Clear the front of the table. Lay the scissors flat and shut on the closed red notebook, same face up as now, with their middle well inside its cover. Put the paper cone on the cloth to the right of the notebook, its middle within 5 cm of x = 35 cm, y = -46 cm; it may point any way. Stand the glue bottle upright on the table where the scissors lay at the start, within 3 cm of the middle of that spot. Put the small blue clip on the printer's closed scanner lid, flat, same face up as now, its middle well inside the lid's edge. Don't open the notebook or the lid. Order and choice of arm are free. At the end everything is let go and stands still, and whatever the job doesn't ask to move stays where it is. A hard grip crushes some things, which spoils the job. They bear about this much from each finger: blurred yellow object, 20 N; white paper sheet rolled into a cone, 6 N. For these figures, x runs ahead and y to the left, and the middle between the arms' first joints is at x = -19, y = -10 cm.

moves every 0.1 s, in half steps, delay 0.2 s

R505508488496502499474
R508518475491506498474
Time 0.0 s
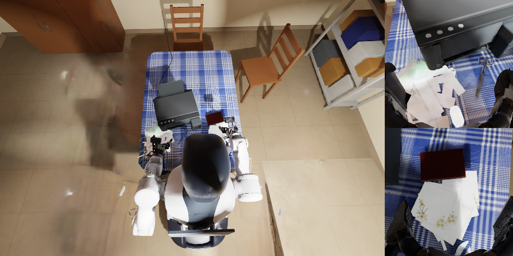C571 R567789358485562577598503517121e588778236 L448779331514527595599499485121e434755191

R513530456484510497460
R515538445479512498471
R513542441476512498482
R513540441476512498495
R513540441477512499500
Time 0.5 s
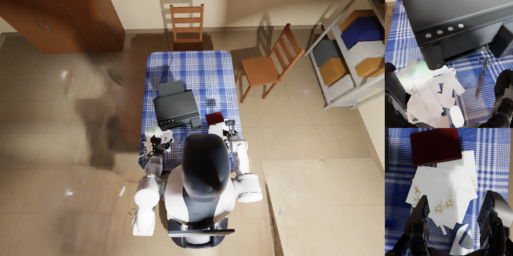C571 R571797347493573568600502508070e588778232 L448779331514527595599499485121e434755191

R515540442479512498500e515492476
R516542440477512499500e519490477
R516540440477512499500
R517538443477512499500
R516534450482510500500
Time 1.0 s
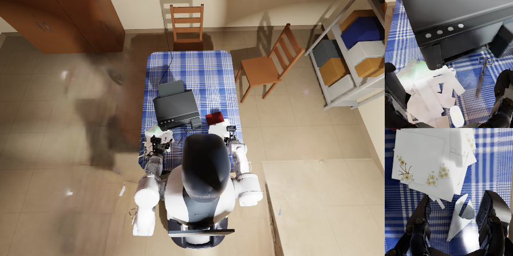C571 R575807332501586552600502496069e590776227 L448779331514527595599499485121e434755191

R513526463486508501500
R510522469489508501500e524490494
R509518474490506499500e529490496
R508516475490504499500
R506514481492504501500
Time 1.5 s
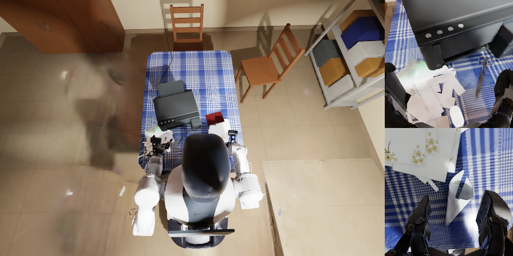C571 R578813323504591541599501488069e591775224 L448779331514527595599499485121e434755191

R504512485494502500500
R506510487494502500500e528490500
R506510487494504500500e536488501
R505506491
R501508490
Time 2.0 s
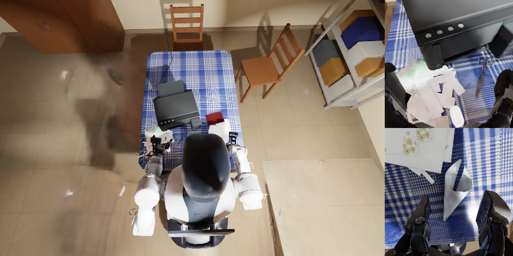C571 R579815319504593536599501485069e595773223 L448779331514527595599499485121e434755191

R502508488496502499500
R502506491e525490505
Re523492507
hold
hold
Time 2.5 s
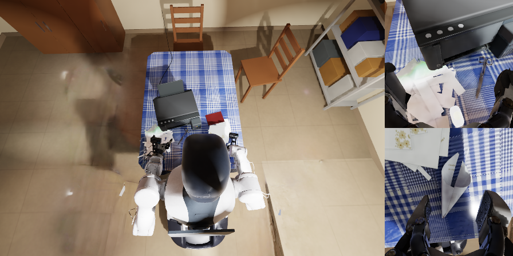C571 R580817317505594533599500484069e599772223 L448779331514527595599499485121e434755191

hold
R501518508
R503534515
R503552518
R502558520e510500516
R500542513e520496517
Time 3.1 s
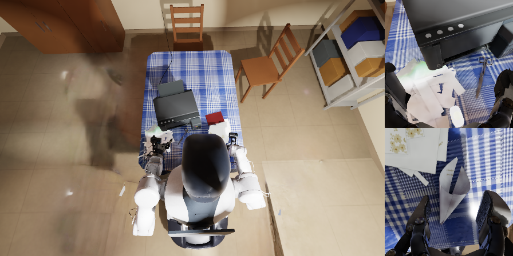C571 R580823320506594534599500484069e600772225 L448779331514527595599499485121e434755191

R505522507500498500495
R502516507500500500495
R503512503500500500495
R499506502500500500495e516494509
R497504500499500502495e518494507
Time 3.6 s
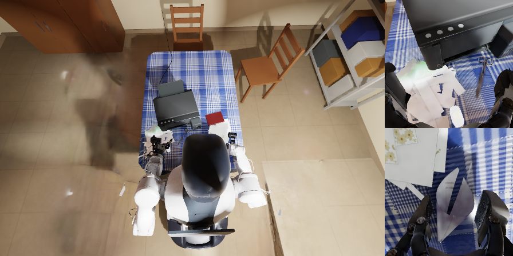C571 R581829323505594534599500484064e601772227 L448779331514527595599499485121e434755191

R502502501498498499495
R502500501500500500495
R500500500500500500495
R500500500500500500495
R500500500
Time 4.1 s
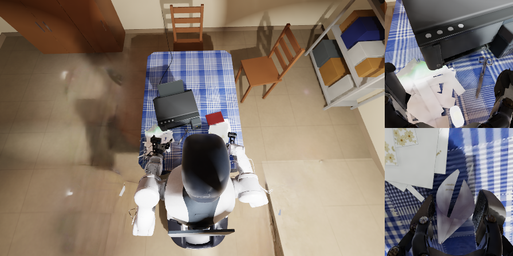C571 R580830323505594533599501485056e603771228 L448779331514527595599499485121e434755191

hold
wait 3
R500492500
R500482500
R502458501
R503438503e541480519
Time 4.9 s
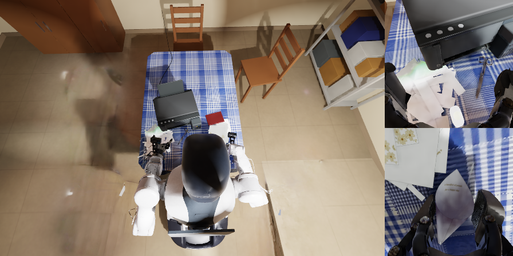C571 R580829322504594533599501485055e604771228 L448779331514527595599499485121e434755191

R503456505e535482517
R502484504
hold
hold
hold
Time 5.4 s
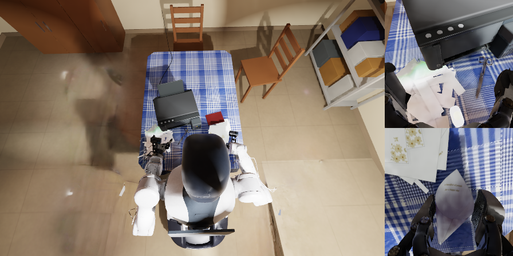C571 R581821323505594534599500485055e609768232 L448779331514527595599499485121e434755191

R501500514500498500495
R504498529500496500509
R511498552500492500500e523492553
R516496568500488500500e530488567
R525492576503486497500
R519492576501488498500
R518494575501488498500
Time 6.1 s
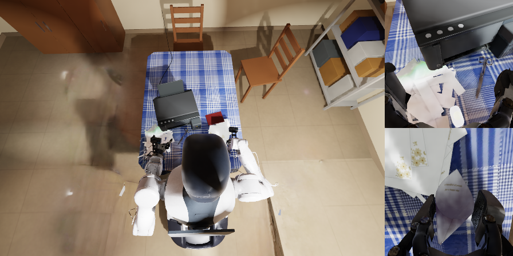C571 R583821335501594534600501493055e612767242 L448779331514527595599499485121e434755191

R518492575501488498500e518480568
R516494574500488500500e520474569
R523492575501486498500
R519494576501488498500
R518498575500488500500
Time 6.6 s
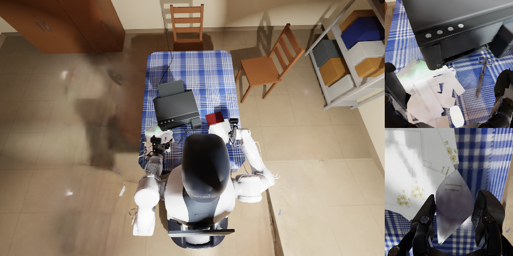C571 R587820353498594533600501505055e614764258 L448779331514527595599499485121e434755191

R513500574502488501500e495478564
R516500574502488501500e495474564
R522502573500488497500
R519502574500488500500
R512508570500488500500
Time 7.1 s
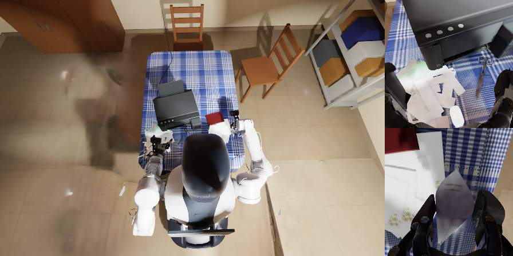C571 R591820371494594533599500517055e611760273 L448779331514527595599499485121e434755191

R512510563500490500500
R507508545500494500500
R507512532500496500500
R505520525500494500500
R504522519
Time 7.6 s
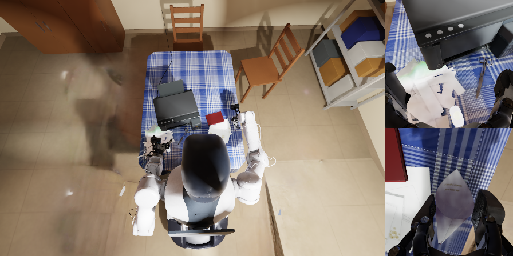C571 R594823384491594533597500525055e605756285 L448779331514527595599499485121e434755191

R503516515500496500500
R501512514
R499508510
R499510504
R499514502
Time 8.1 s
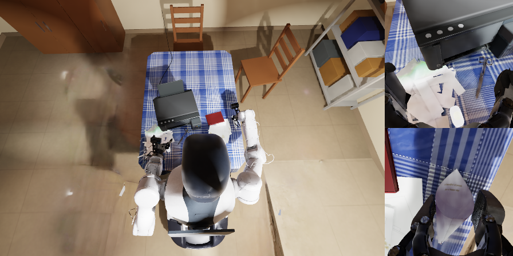C571 R595827388491594532596500527055e602754290 L448779331514527595599499485121e434755191

R497516500
R497514500
R497506500500498500517
R498502499500498500517
R499500502500498500511
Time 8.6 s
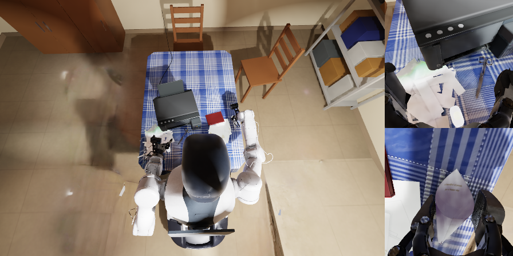C571 R595830388490594532596500528060e601754291 L448779331514527595599499485121e434755191

hold
hold
hold
hold
hold
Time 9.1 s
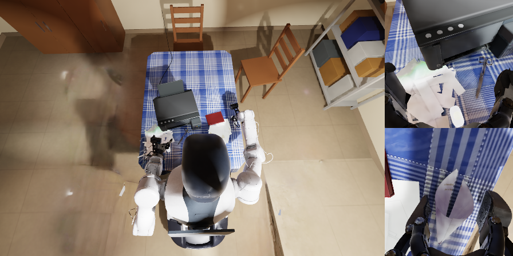C571 R595830388490594532596500528071e601754290 L448779331514527595599499485121e434755191

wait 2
R501486496 L501508493497498500500
R502470491 L502514486493496502500
R506448487 L505522478489494501500
R509434484 L505524475487492500500
R508450491 L504516483490496499500
R493470489500484500500 L504518480489494501478
R477478481497468500500 L505528473486492501478
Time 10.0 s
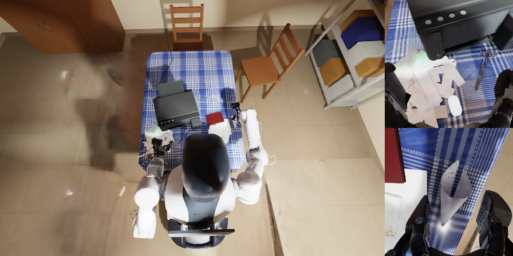C571 R595818385490594533596500529071e605754287 L449784326510535593599499490121e436753188

R463482476498464499474 L510536464482490500463
R452488473498464499474 L508538462480488502475
R443494465497462497483 L509536461480488499463
R442496464497464497500e515492494 L509538461479490498475
R440498465498464499500e515488497 L509538461480490499485
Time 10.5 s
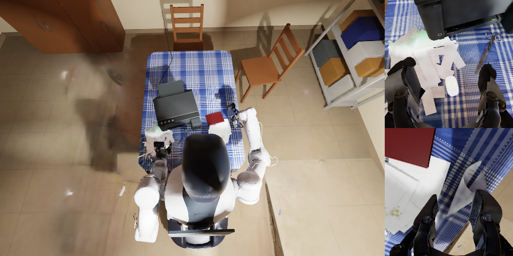C571 R585814379481595526582500557045e608753285 L450793318500550587600500499070e441750185

R445500466498464496500 L508536462481488497500
R442498467498466496500 L508536462481488497500
R438498465498466499500 L508532465483490499500
R436500464498466499500 L507530470484492497500
R437502463498468499500e506486508 L506528471484492497500
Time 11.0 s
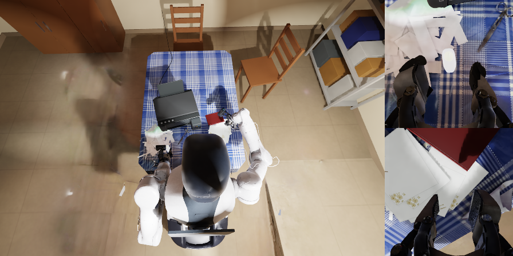C571 R570814371476596518560500580045e609752285 L451802309493563577600500509055e446748183

R437502463498466499500e508482512 L505524475487492500500
R446500465500466494500 L505522478490494499500
R442498467500468497500 L503514487494498498500
R436498464498466499500 L501506496
R439500464500466497500e495480522
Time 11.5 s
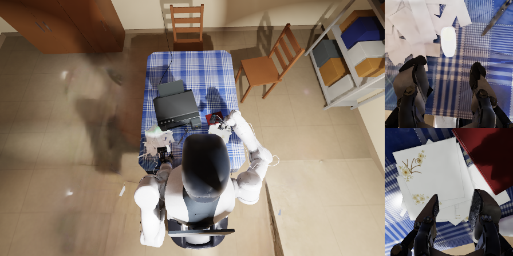C571 R554815361474596509534500594045e609750287 L452807304490570570599500514055e449747182

R438500465500466497500e496474526
R443500465501464496500
R439498467500464497500
R435500466500464497500
R436500470500466497500e479478532
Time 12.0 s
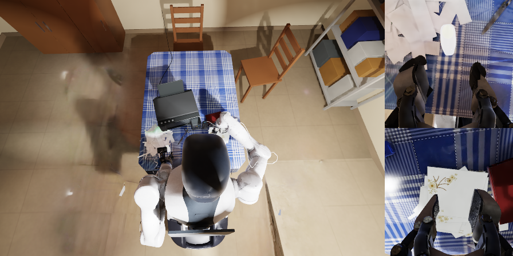C571 R539815352475597500503501600045e605748292 L452807304490571570599499514055e449747182

R436502470501466498500e476470535
R441500474503464497500
R440504475501464496500
R434504476501464496500
R434506479501464496500e449476535
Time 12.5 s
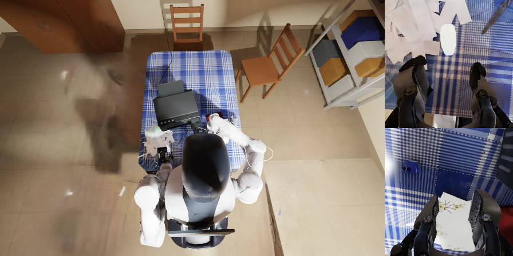C571 R523815345478597493472500596045e597744300 L452807304490571570599499514055e449747182

R433506483501464498500e448452545
R440508491503464497500
R440508494504464495500
R442510501505464494500
R442510506506464492500
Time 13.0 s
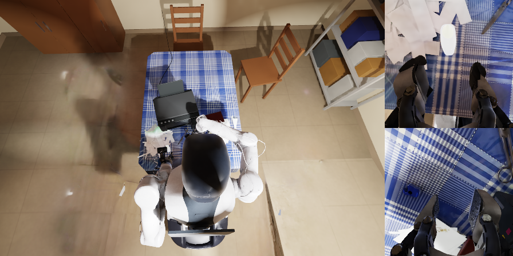C571 R505818339481597487443500582045e581734308 L452807304490571570599499514055e449747182

R448510511506468492500
R454508514505472494500
R467508514505478497500
R474506515505482497500
R477508512503486497500e439488485
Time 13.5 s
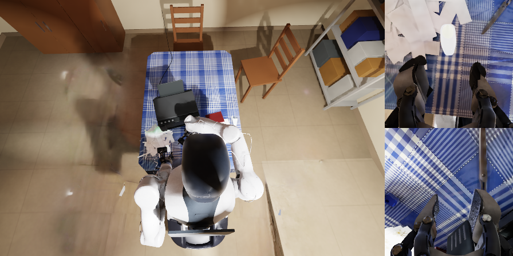C571 R490820340488598485423500564045e557718313 L452807304490571570599499514055e449747182

R478506510503488497500
R485504511504492498500
R486504507503494500500
R486506501500494500500
R486506501500492500500
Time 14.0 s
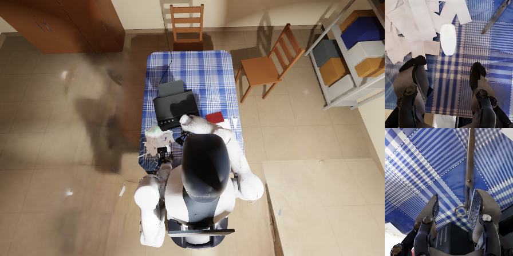C571 R486821342490598486417500556045e546717310 L452807304490571570599499514055e449747182

R489506504501492498500
R489504504
R495504503
hold
hold
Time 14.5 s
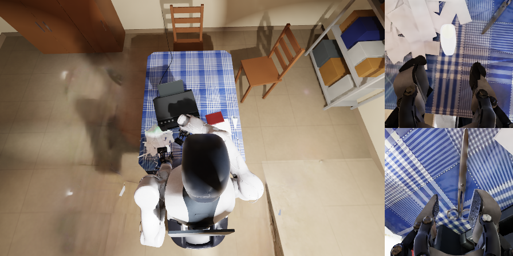C571 R482822342491599486414500552045e540718307 L452807304490571570599499514055e449747182

hold
hold
R484506497500498500486
R469510497500498500486
R472536492500498500491
R490556494
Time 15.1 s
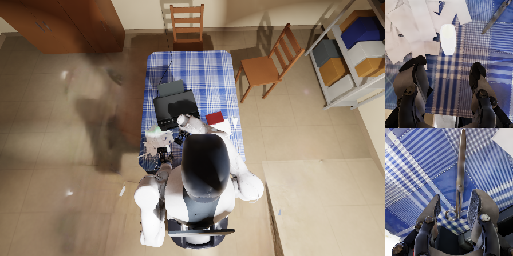C571 R479823342491598485414500552033e538721305 L452807304490571570599499514055e449747182

R499546492
R493526489
R494516495
R494512495497502500469
R495506496498502499469
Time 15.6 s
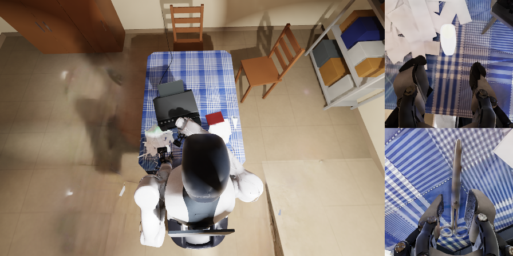C571 R479832341491599486414499551032e533730300 L452807304490571570599499514055e449747182

R496504499498500499482
R497502497498498499489
R497502497498500499489
R497502497498500499489
R497494497
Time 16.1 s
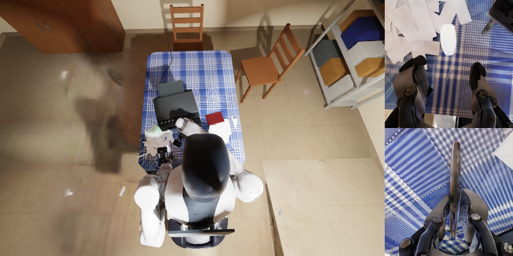C571 R478832341491599486414499552012e533730300 L452807304490571570599499514055e449747182

R497484497
R500460500
R502438507
R502456510
R501480508
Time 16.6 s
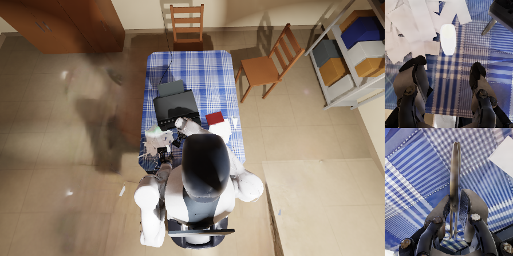C571 R478826339491598485414500552012e534726302 L452807304490571570599499514055e449747182

hold
hold
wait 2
R503482490500508500490
R507464477500516500490
R521448466499526502490
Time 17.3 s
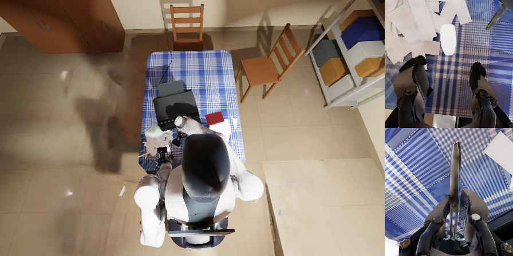C571 R478823340491599486416500554012e537717305 L452807304490571570599499514055e449747182

R535444462499536502490
R556460474498536499490
R567478486498534499490
R574494502500532500490e577476518
R576502509501530498490e576490515
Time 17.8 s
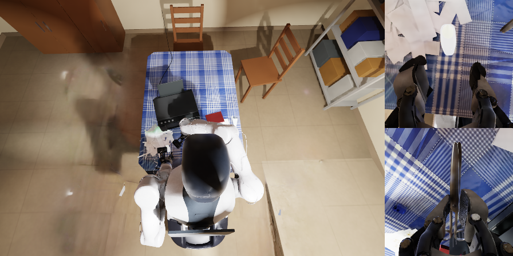C571 R488814333486598488435500576012e551702311 L452807304490571570599499514055e449747182

R568506513499530502490
R565506513497526500490
R572506524498526499490
R570506525500526500490
R569508527500526500490
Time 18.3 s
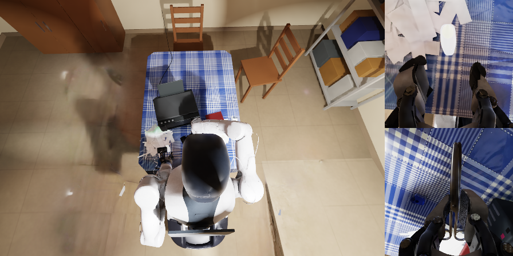C571 R505815337485598492456501590012e567699314 L452807304490571570599499514055e449747182

R570508525500526500490e561508499
R569506530501528498490e562512498
R565506529500528500490
R559506529499526502490
R565506531500528500490
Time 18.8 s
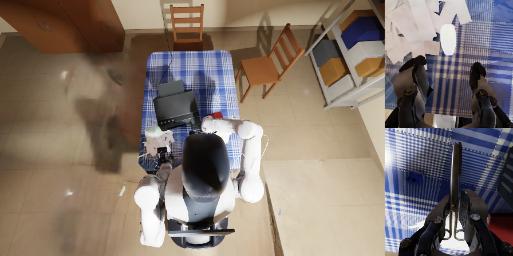C571 R523817344483599497479500598012e580699314 L452807304490571570599499514055e449747182

R566506537500530500490
R564506539500530500490
R562504544500532500490
R561506546500534500490e536522491
R554506554501538498490e529528493
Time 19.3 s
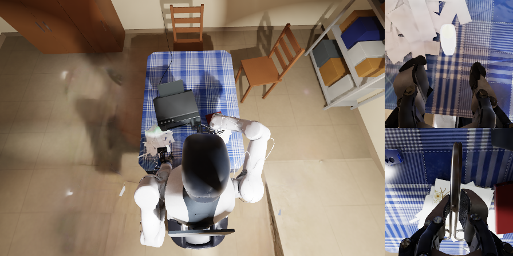C571 R538818353482598500505501600012e589701312 L452807304490571570599499514055e449747182

R544506556500540500490
R531506563499538502490
R527508570500538500490
R515508573503538500490
R507510572502536501490
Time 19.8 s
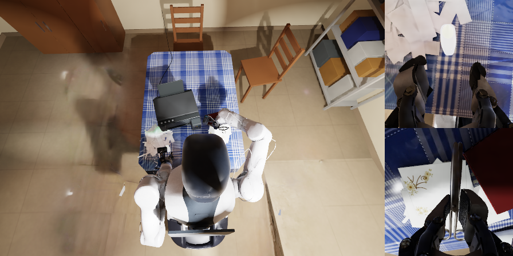C571 R549819368484599506538501592012e591708312 L452807304490571570599499514055e449747182

R500512568500532500490
R498514561500528500490
R495512543500518500490e465550502
R498516533500514500490e467548498
R495520527500514503490
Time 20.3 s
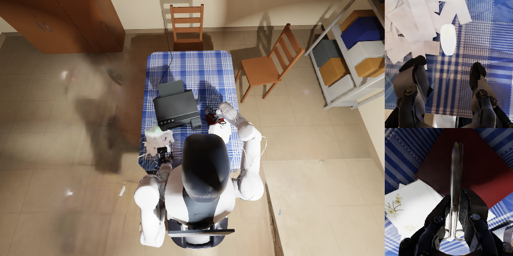C571 R551822383487599510561500579012e581718313 L452807304490571570599499514055e449747182

R493520523500512503490
R496516517500508500490
R498512514500508500490
R498510509
R499512504
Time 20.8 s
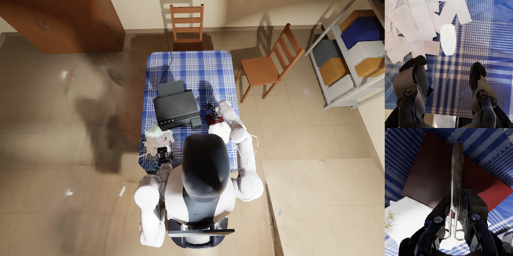C571 R550825389487599511568500573012e573728312 L452807304490571570599499514055e449747182

R497514500
R497516497
R498514499
R498508499500500500517
R498504499500500500517
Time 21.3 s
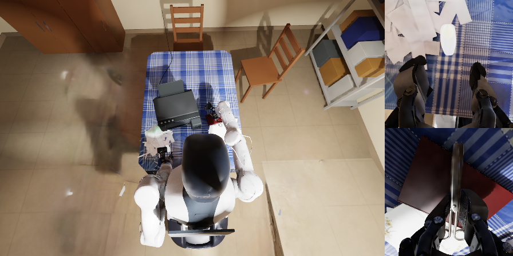C571 R550828389487598512569500573012e566734310 L452807304490571570599499514055e449747182

R498502499499500502514
hold
hold
hold
hold
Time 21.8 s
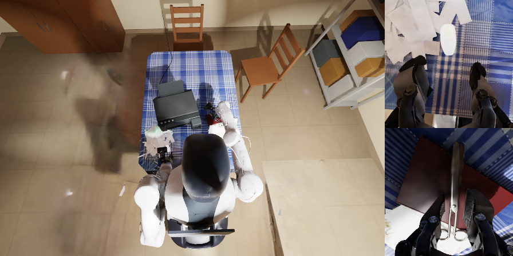C571 R550829389487598512569500572028e567734310 L452807304490571570599499514055e449747182

R508500491
R510500488
R517500483500504500500e587444518
R524498478
R516498484
R515500489
R513500490501502498500
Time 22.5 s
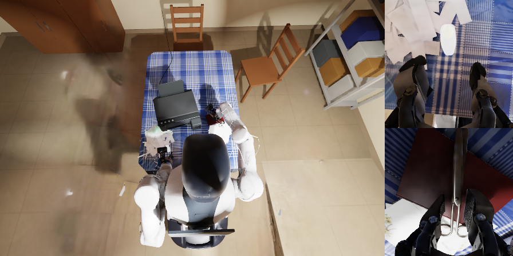C571 R552829386486598511570501571028e578727312 L452807304490571570599499514055e449747182

R516500490
R516502490
R518502491
R519502490501502498500
R515502492
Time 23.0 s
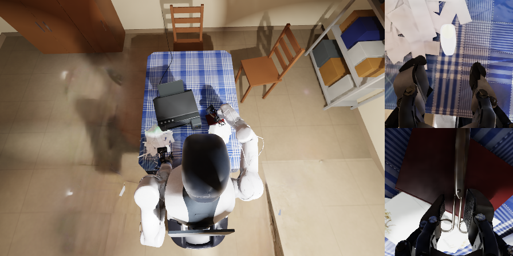C571 R554829384486598512570501571028e583724312 L452807304490571570599499514055e449747182

R510502495498502499473
R507502498498502499473
R506502500500500500484
R503502500500500500490
R503502500500500500490
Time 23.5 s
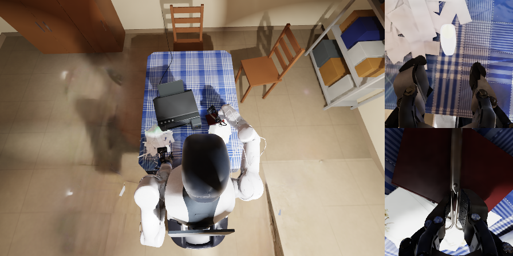C571 R556829383487598512571501570012e585723312 L452807304490571570599499514055e449747182

R503502500501500498490
R503500500501500498518
R503500500500500500518
R503500500500500500514
R504502501
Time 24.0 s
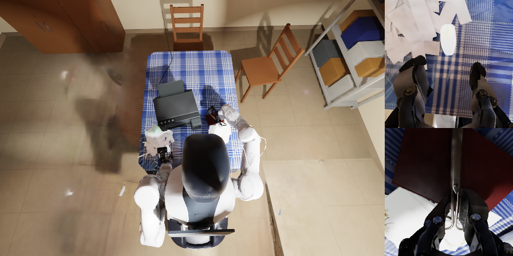C571 R555829382487598513571501570025e585723312 L452807304490571570599499514055e449747182

R504502501
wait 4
R501484498
R501468498
R487452481505510504500
R473444464509520508500
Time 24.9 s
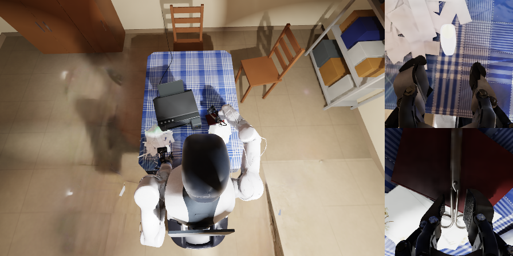C571 R557827382488599512571500570027e588721311 L452807304490571570599499514055e449747182

R460456445507518511517
R457468443508514509517
R457480440508514509511
R458484438506514508500e544500479
R458486438506514508500e538510480
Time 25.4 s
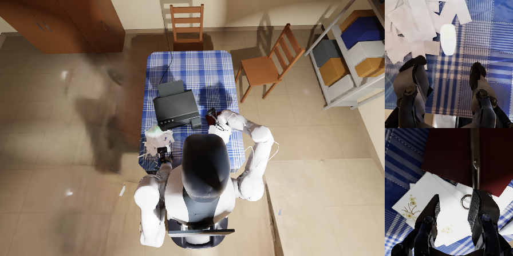C571 R551820369486597522583499556044e601712308 L452807304490571570599499514055e449747182

R454490437506512508500
R455494436506512508500
R456496437508514506500
R459500437508514506500
R458500435508514506500
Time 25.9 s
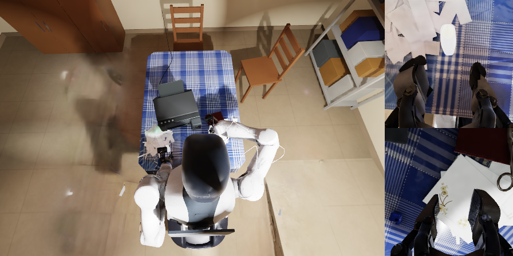C571 R543819354487594531590499544044e608715304 L452807304490571570599499514055e449747182

R461502435508514506500
R459504434508514506500e506552487
R459508434506516505500e502560486
R457508433505516507500
R459508437505512507500
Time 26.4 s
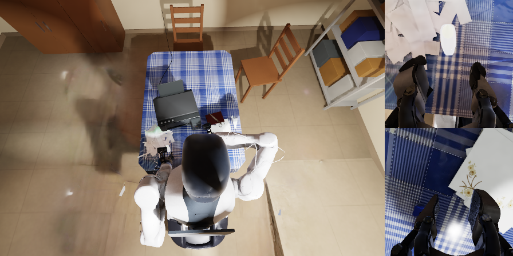C571 R535820339489591540596498530044e608721303 L452807304490571570599499514055e449747182

R472502450510510501500e430458546
R480500462508508499500e446478530
R480498470506504500500
R484498476504504501500
R484500476503504503500
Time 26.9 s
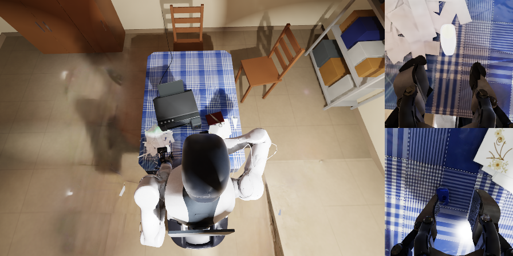C571 R529822327492588546598499519044e598720309 L452807304490571570599499514055e449747182

R486498480e477500509
R487498484502502501500e475494511
R488496490503502500500
R488498490502504501500
R488498487e474492509
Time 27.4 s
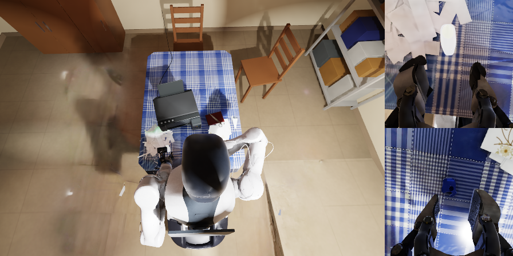C571 R527823322493588548599499516044e593721310 L452807304490571570599499514055e449747182

R488496487503502503500e467480514
R491492498
R494496500
R495496503
R495496503
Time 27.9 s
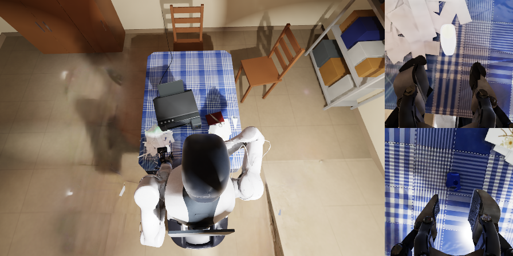C571 R526823320493587549599499514044e589721311 L452807304490571570599499514055e449747182

R495496503
R495496503
R497498503
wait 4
R498508506
R497516513500498500500
R498530521498496499500e461480512
R498540527e452478514
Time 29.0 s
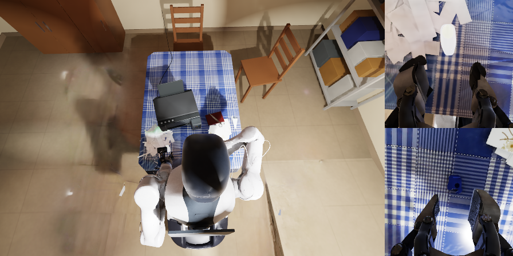C571 R524824321492587549599501515044e588720312 L452807304490571570599499514055e449747182

R501530527
R503520515
R502514504500498500460e472486505
R502508501500498500460e468478507
R505502504501498498469
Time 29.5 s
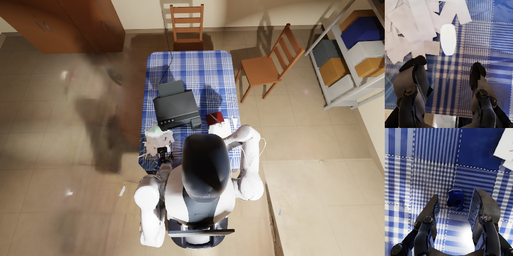C571 R523830325491587548599501516032e581718314 L452807304490571570599499514055e449747182

R503502503501500498476
R503502500500500497476
R504502498498500499476e479486503
R503492497e482476503
R503482500
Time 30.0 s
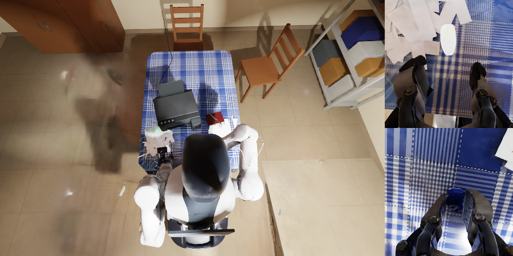C571 R524831326491587548599501516025e578714314 L452807304490571570599499514055e449747182

R500460500
R500440500
R499458502
R499484502e493480499
Re489492501
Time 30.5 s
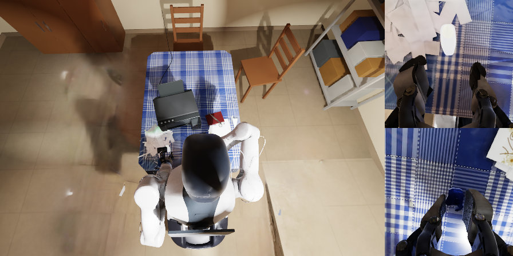C571 R524822326492587549599500517025e577708315 L452807304490571570599499514055e449747182

hold
hold
hold
hold
hold
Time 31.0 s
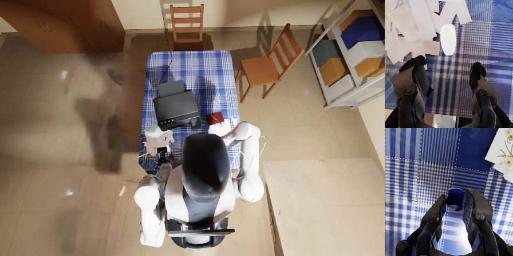C571 R524822326492587548599500517025e577705315 L452807304490571570599499514055e449747182

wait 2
R493486515
R485472530
R475446557
R469432574e484430491
R466424584e479426488
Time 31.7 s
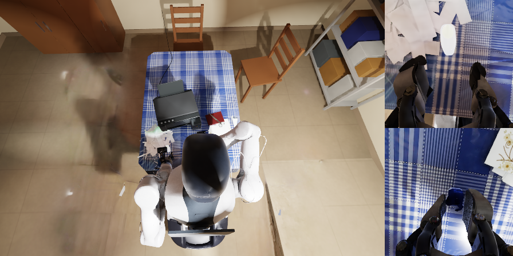C571 R522817330492588546599500517025e576700314 L452807304490571570599499514055e449747182

R466424584
R468428581
R468432578
R469440574
R469444571e469466487
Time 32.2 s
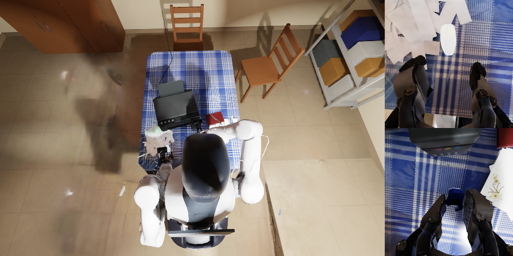C571 R515801348492588547599500517025e572687311 L452807304490571570599499514055e449747182

R472452568e468470489
R473456566
R476460566
R474462565
R473466566
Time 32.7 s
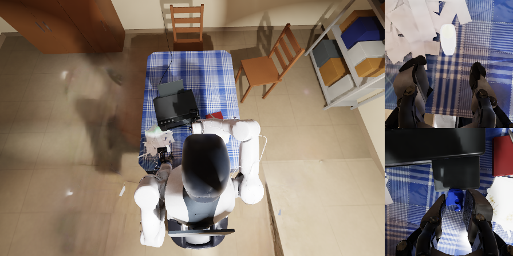C571 R507790363492588547599500517025e565681309 L452807304490571570599499514055e449747182

R472470568
R472476568
R472480568
R473484569
R472486570
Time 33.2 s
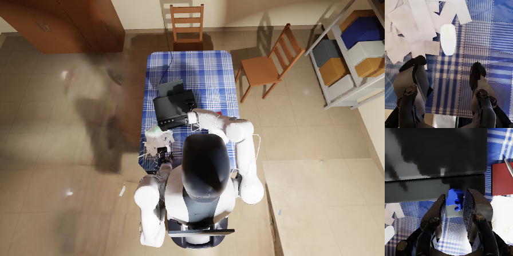C571 R500783379492588547599500517025e557684309 L452807304490571570599499514055e449747182

R474494567e470560511
R475500560e474566509
R481506539
R481514529
R488518527
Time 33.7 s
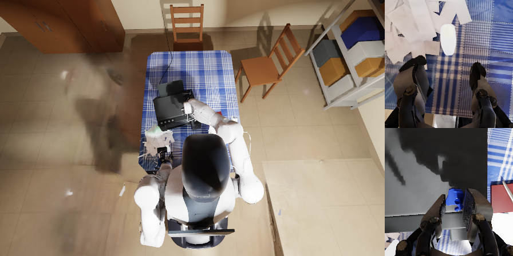C571 R494781394492587548599500517025e549695310 L452807304490571570599499514055e449747182

R493520523
R494516519
R496512517
R497508510
R499510504e503522503
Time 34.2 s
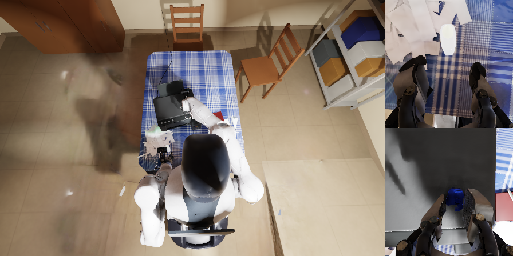C571 R492785399492587548599500517025e543704309 L452807304490571570599499514055e449747182

R500514503e507518504
R498518499
R500514500
R500508500502500501517
R498506499500500500517
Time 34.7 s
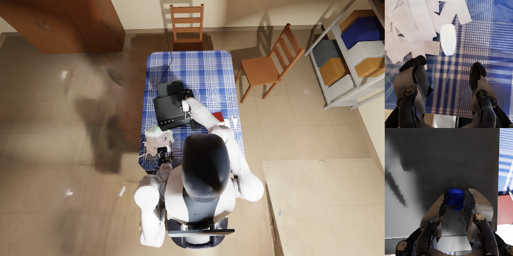C571 R492787400492587548599500517025e542709309 L452807304490571570599499514055e449747182

R501504496498500499515
hold
hold
R505500504
hold
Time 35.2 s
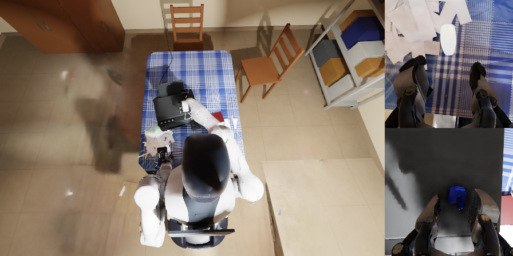C571 R492788399492587548598500517041e542709309 L452807304490571570599499514055e449747182

hold
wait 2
R500482497 L498510509
R501462493 L497518519
R501442480500500503529 L495528530
R502434467500500503529 L495534537
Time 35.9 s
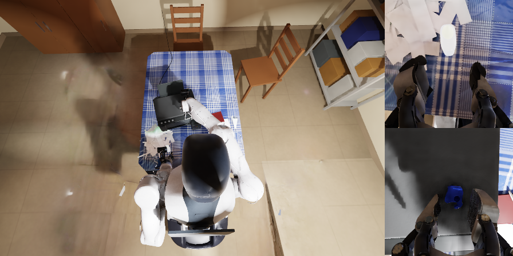C571 R492785399493587548599499517041e545705310 L452809305490571570599499514055e449750184

R502442467500498500519 L494530535
R500448460e547450503 L494530535500498500495
R503452453e553454503 L495534537500498500495
R498458456 L494530532500500500490
R495476478 L496520523502500501492
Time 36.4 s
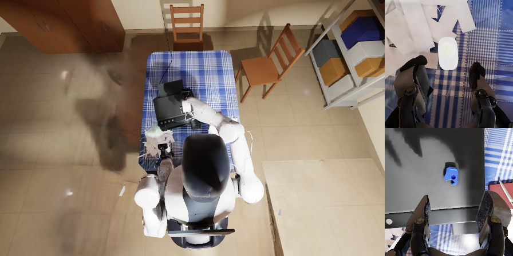C571 R495772390493587549599499516070e553692311 L451817313490571570599499515052e450757191

R496490492 L497512516502500501495
R497498497 L498508512500500500490
R496498499 L499504507500500500495
R496498499 L500502503500500500490
R496498499 L499502502500500500490
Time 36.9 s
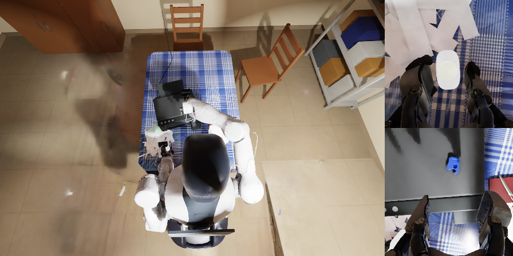C571 R495770387492587548599499517070e557688311 L450820317490571570599500515038e450761195

R497498497 L499500502500500500490
Re494490495 L500500500500500500493
Re491490495
hold
L500492500
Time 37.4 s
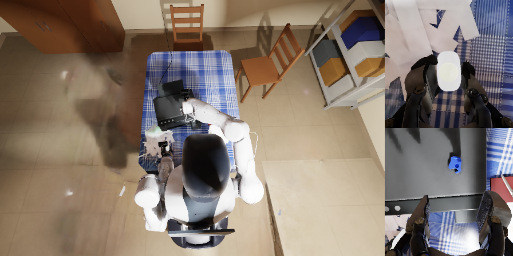C571 R494769387492587548599500517070e557687310 L450821317490571570599500515029e450761195

L500482500500500500506
L499474502
L500474500
L500476500
L500480500
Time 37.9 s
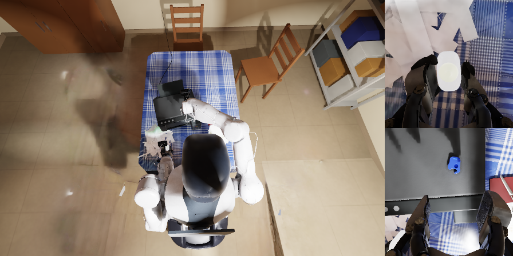C571 R494769387492587548599500517070e556687310 L450817317490571570599500515029e450761195

L500484500
L501486498
L501484498
L500484500
L500490500
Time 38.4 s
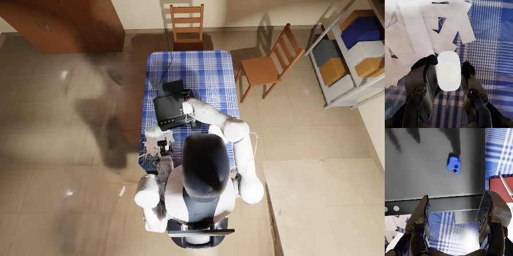C571 R494769387492587548599500517070e556687310 L450813317490571570599499515029e450760195

hold
hold
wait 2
L508500512
L518500523500502500500
L535494540500506500500
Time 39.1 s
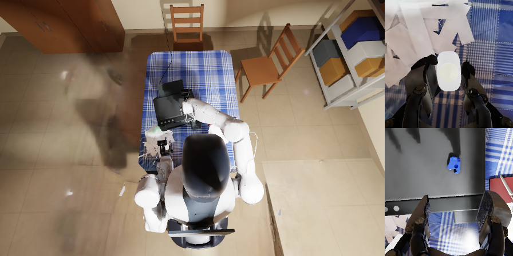C571 R494769387492587548599500517070e556687310 L450812318489571569599500515029e450761196

L545490549500508500500
L553486555501508498500
L554486554501508498500
L555490552503508500500
L557494551503510500500
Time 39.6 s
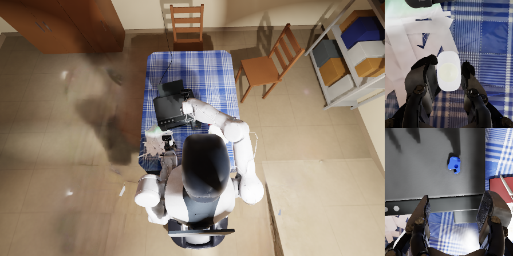C571 R494769387492587548599500517070e556687310 L461810328493572569600500509029e453767206

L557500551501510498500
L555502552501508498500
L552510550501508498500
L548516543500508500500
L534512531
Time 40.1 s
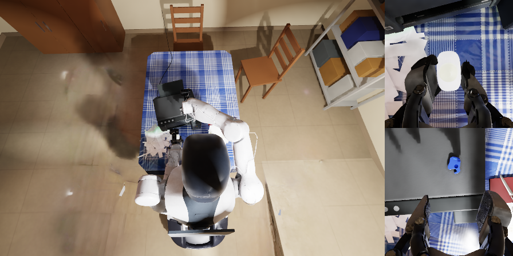C571 R494769387492587548599500517070e556687310 L474811340499571571600500502029e456772218

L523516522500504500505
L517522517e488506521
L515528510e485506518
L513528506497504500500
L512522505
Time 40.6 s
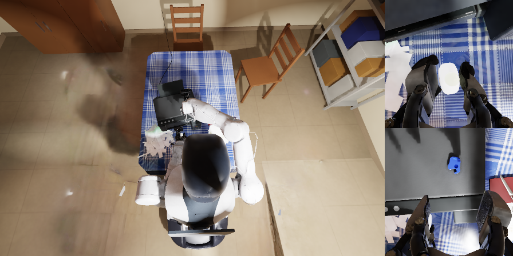C571 R494769387492587548599500517070e556687310 L479815346500571571600500499027e457774225

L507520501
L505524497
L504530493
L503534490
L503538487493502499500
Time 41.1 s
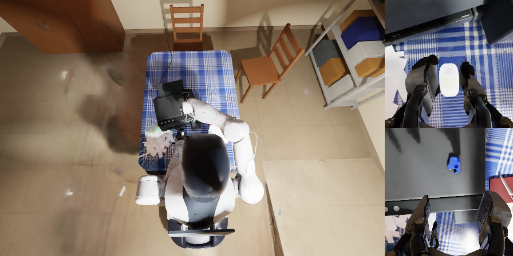C571 R494769387492587548599500517070e556687310 L481815349501568573600500498028e456774227

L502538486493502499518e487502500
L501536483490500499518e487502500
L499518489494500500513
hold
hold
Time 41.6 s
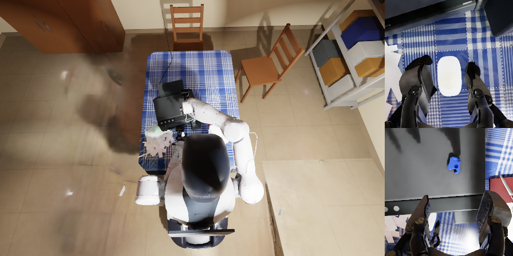C571 R494769387492587548599500517070e556687310 L481820346502571570600499498044e455774227

hold
hold
L499488489502500501521
L498478477502500501521
L501462456500500500514
L499450442
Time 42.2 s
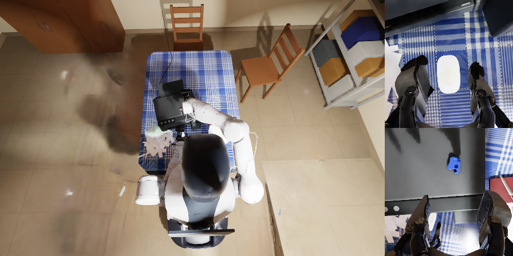C571 R494769387492587548599500517070e556687310 L481818345502570571600500498063e454774224

L500434438
L499428436
L501454462
L502486486
L498502496
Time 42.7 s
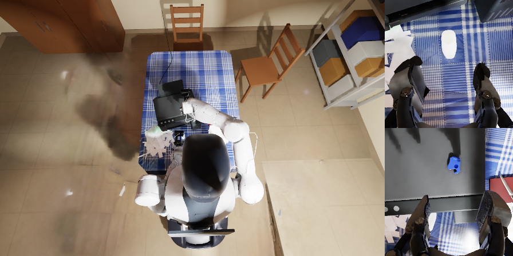C571 R494769387492587548599500517070e556687310 L481803332502570571600500497066e452771215

hold
hold
hold
hold
hold
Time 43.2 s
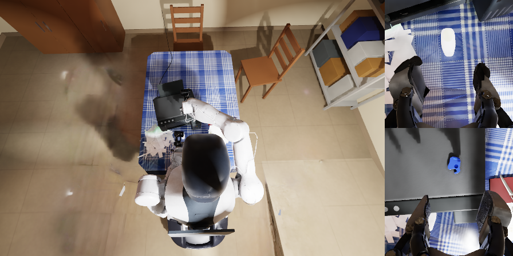C571 R494769387492587548599500517070e556687310 L481804332502570571600500497066e452771214

hold
hold
hold
hold
hold
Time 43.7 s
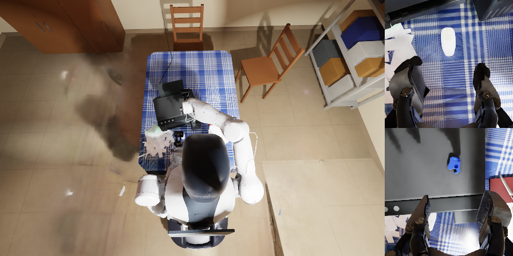C571 R494769387492587548599500517070e556687310 L481804331502571571600500498066e452771214

hold
hold
hold
hold
hold
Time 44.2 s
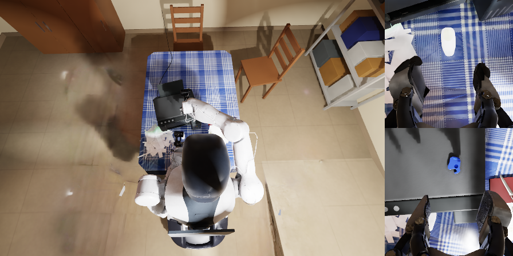C571 R494769387492587548599500517070e556687310 L481804331502571571600500498066e452771213

done
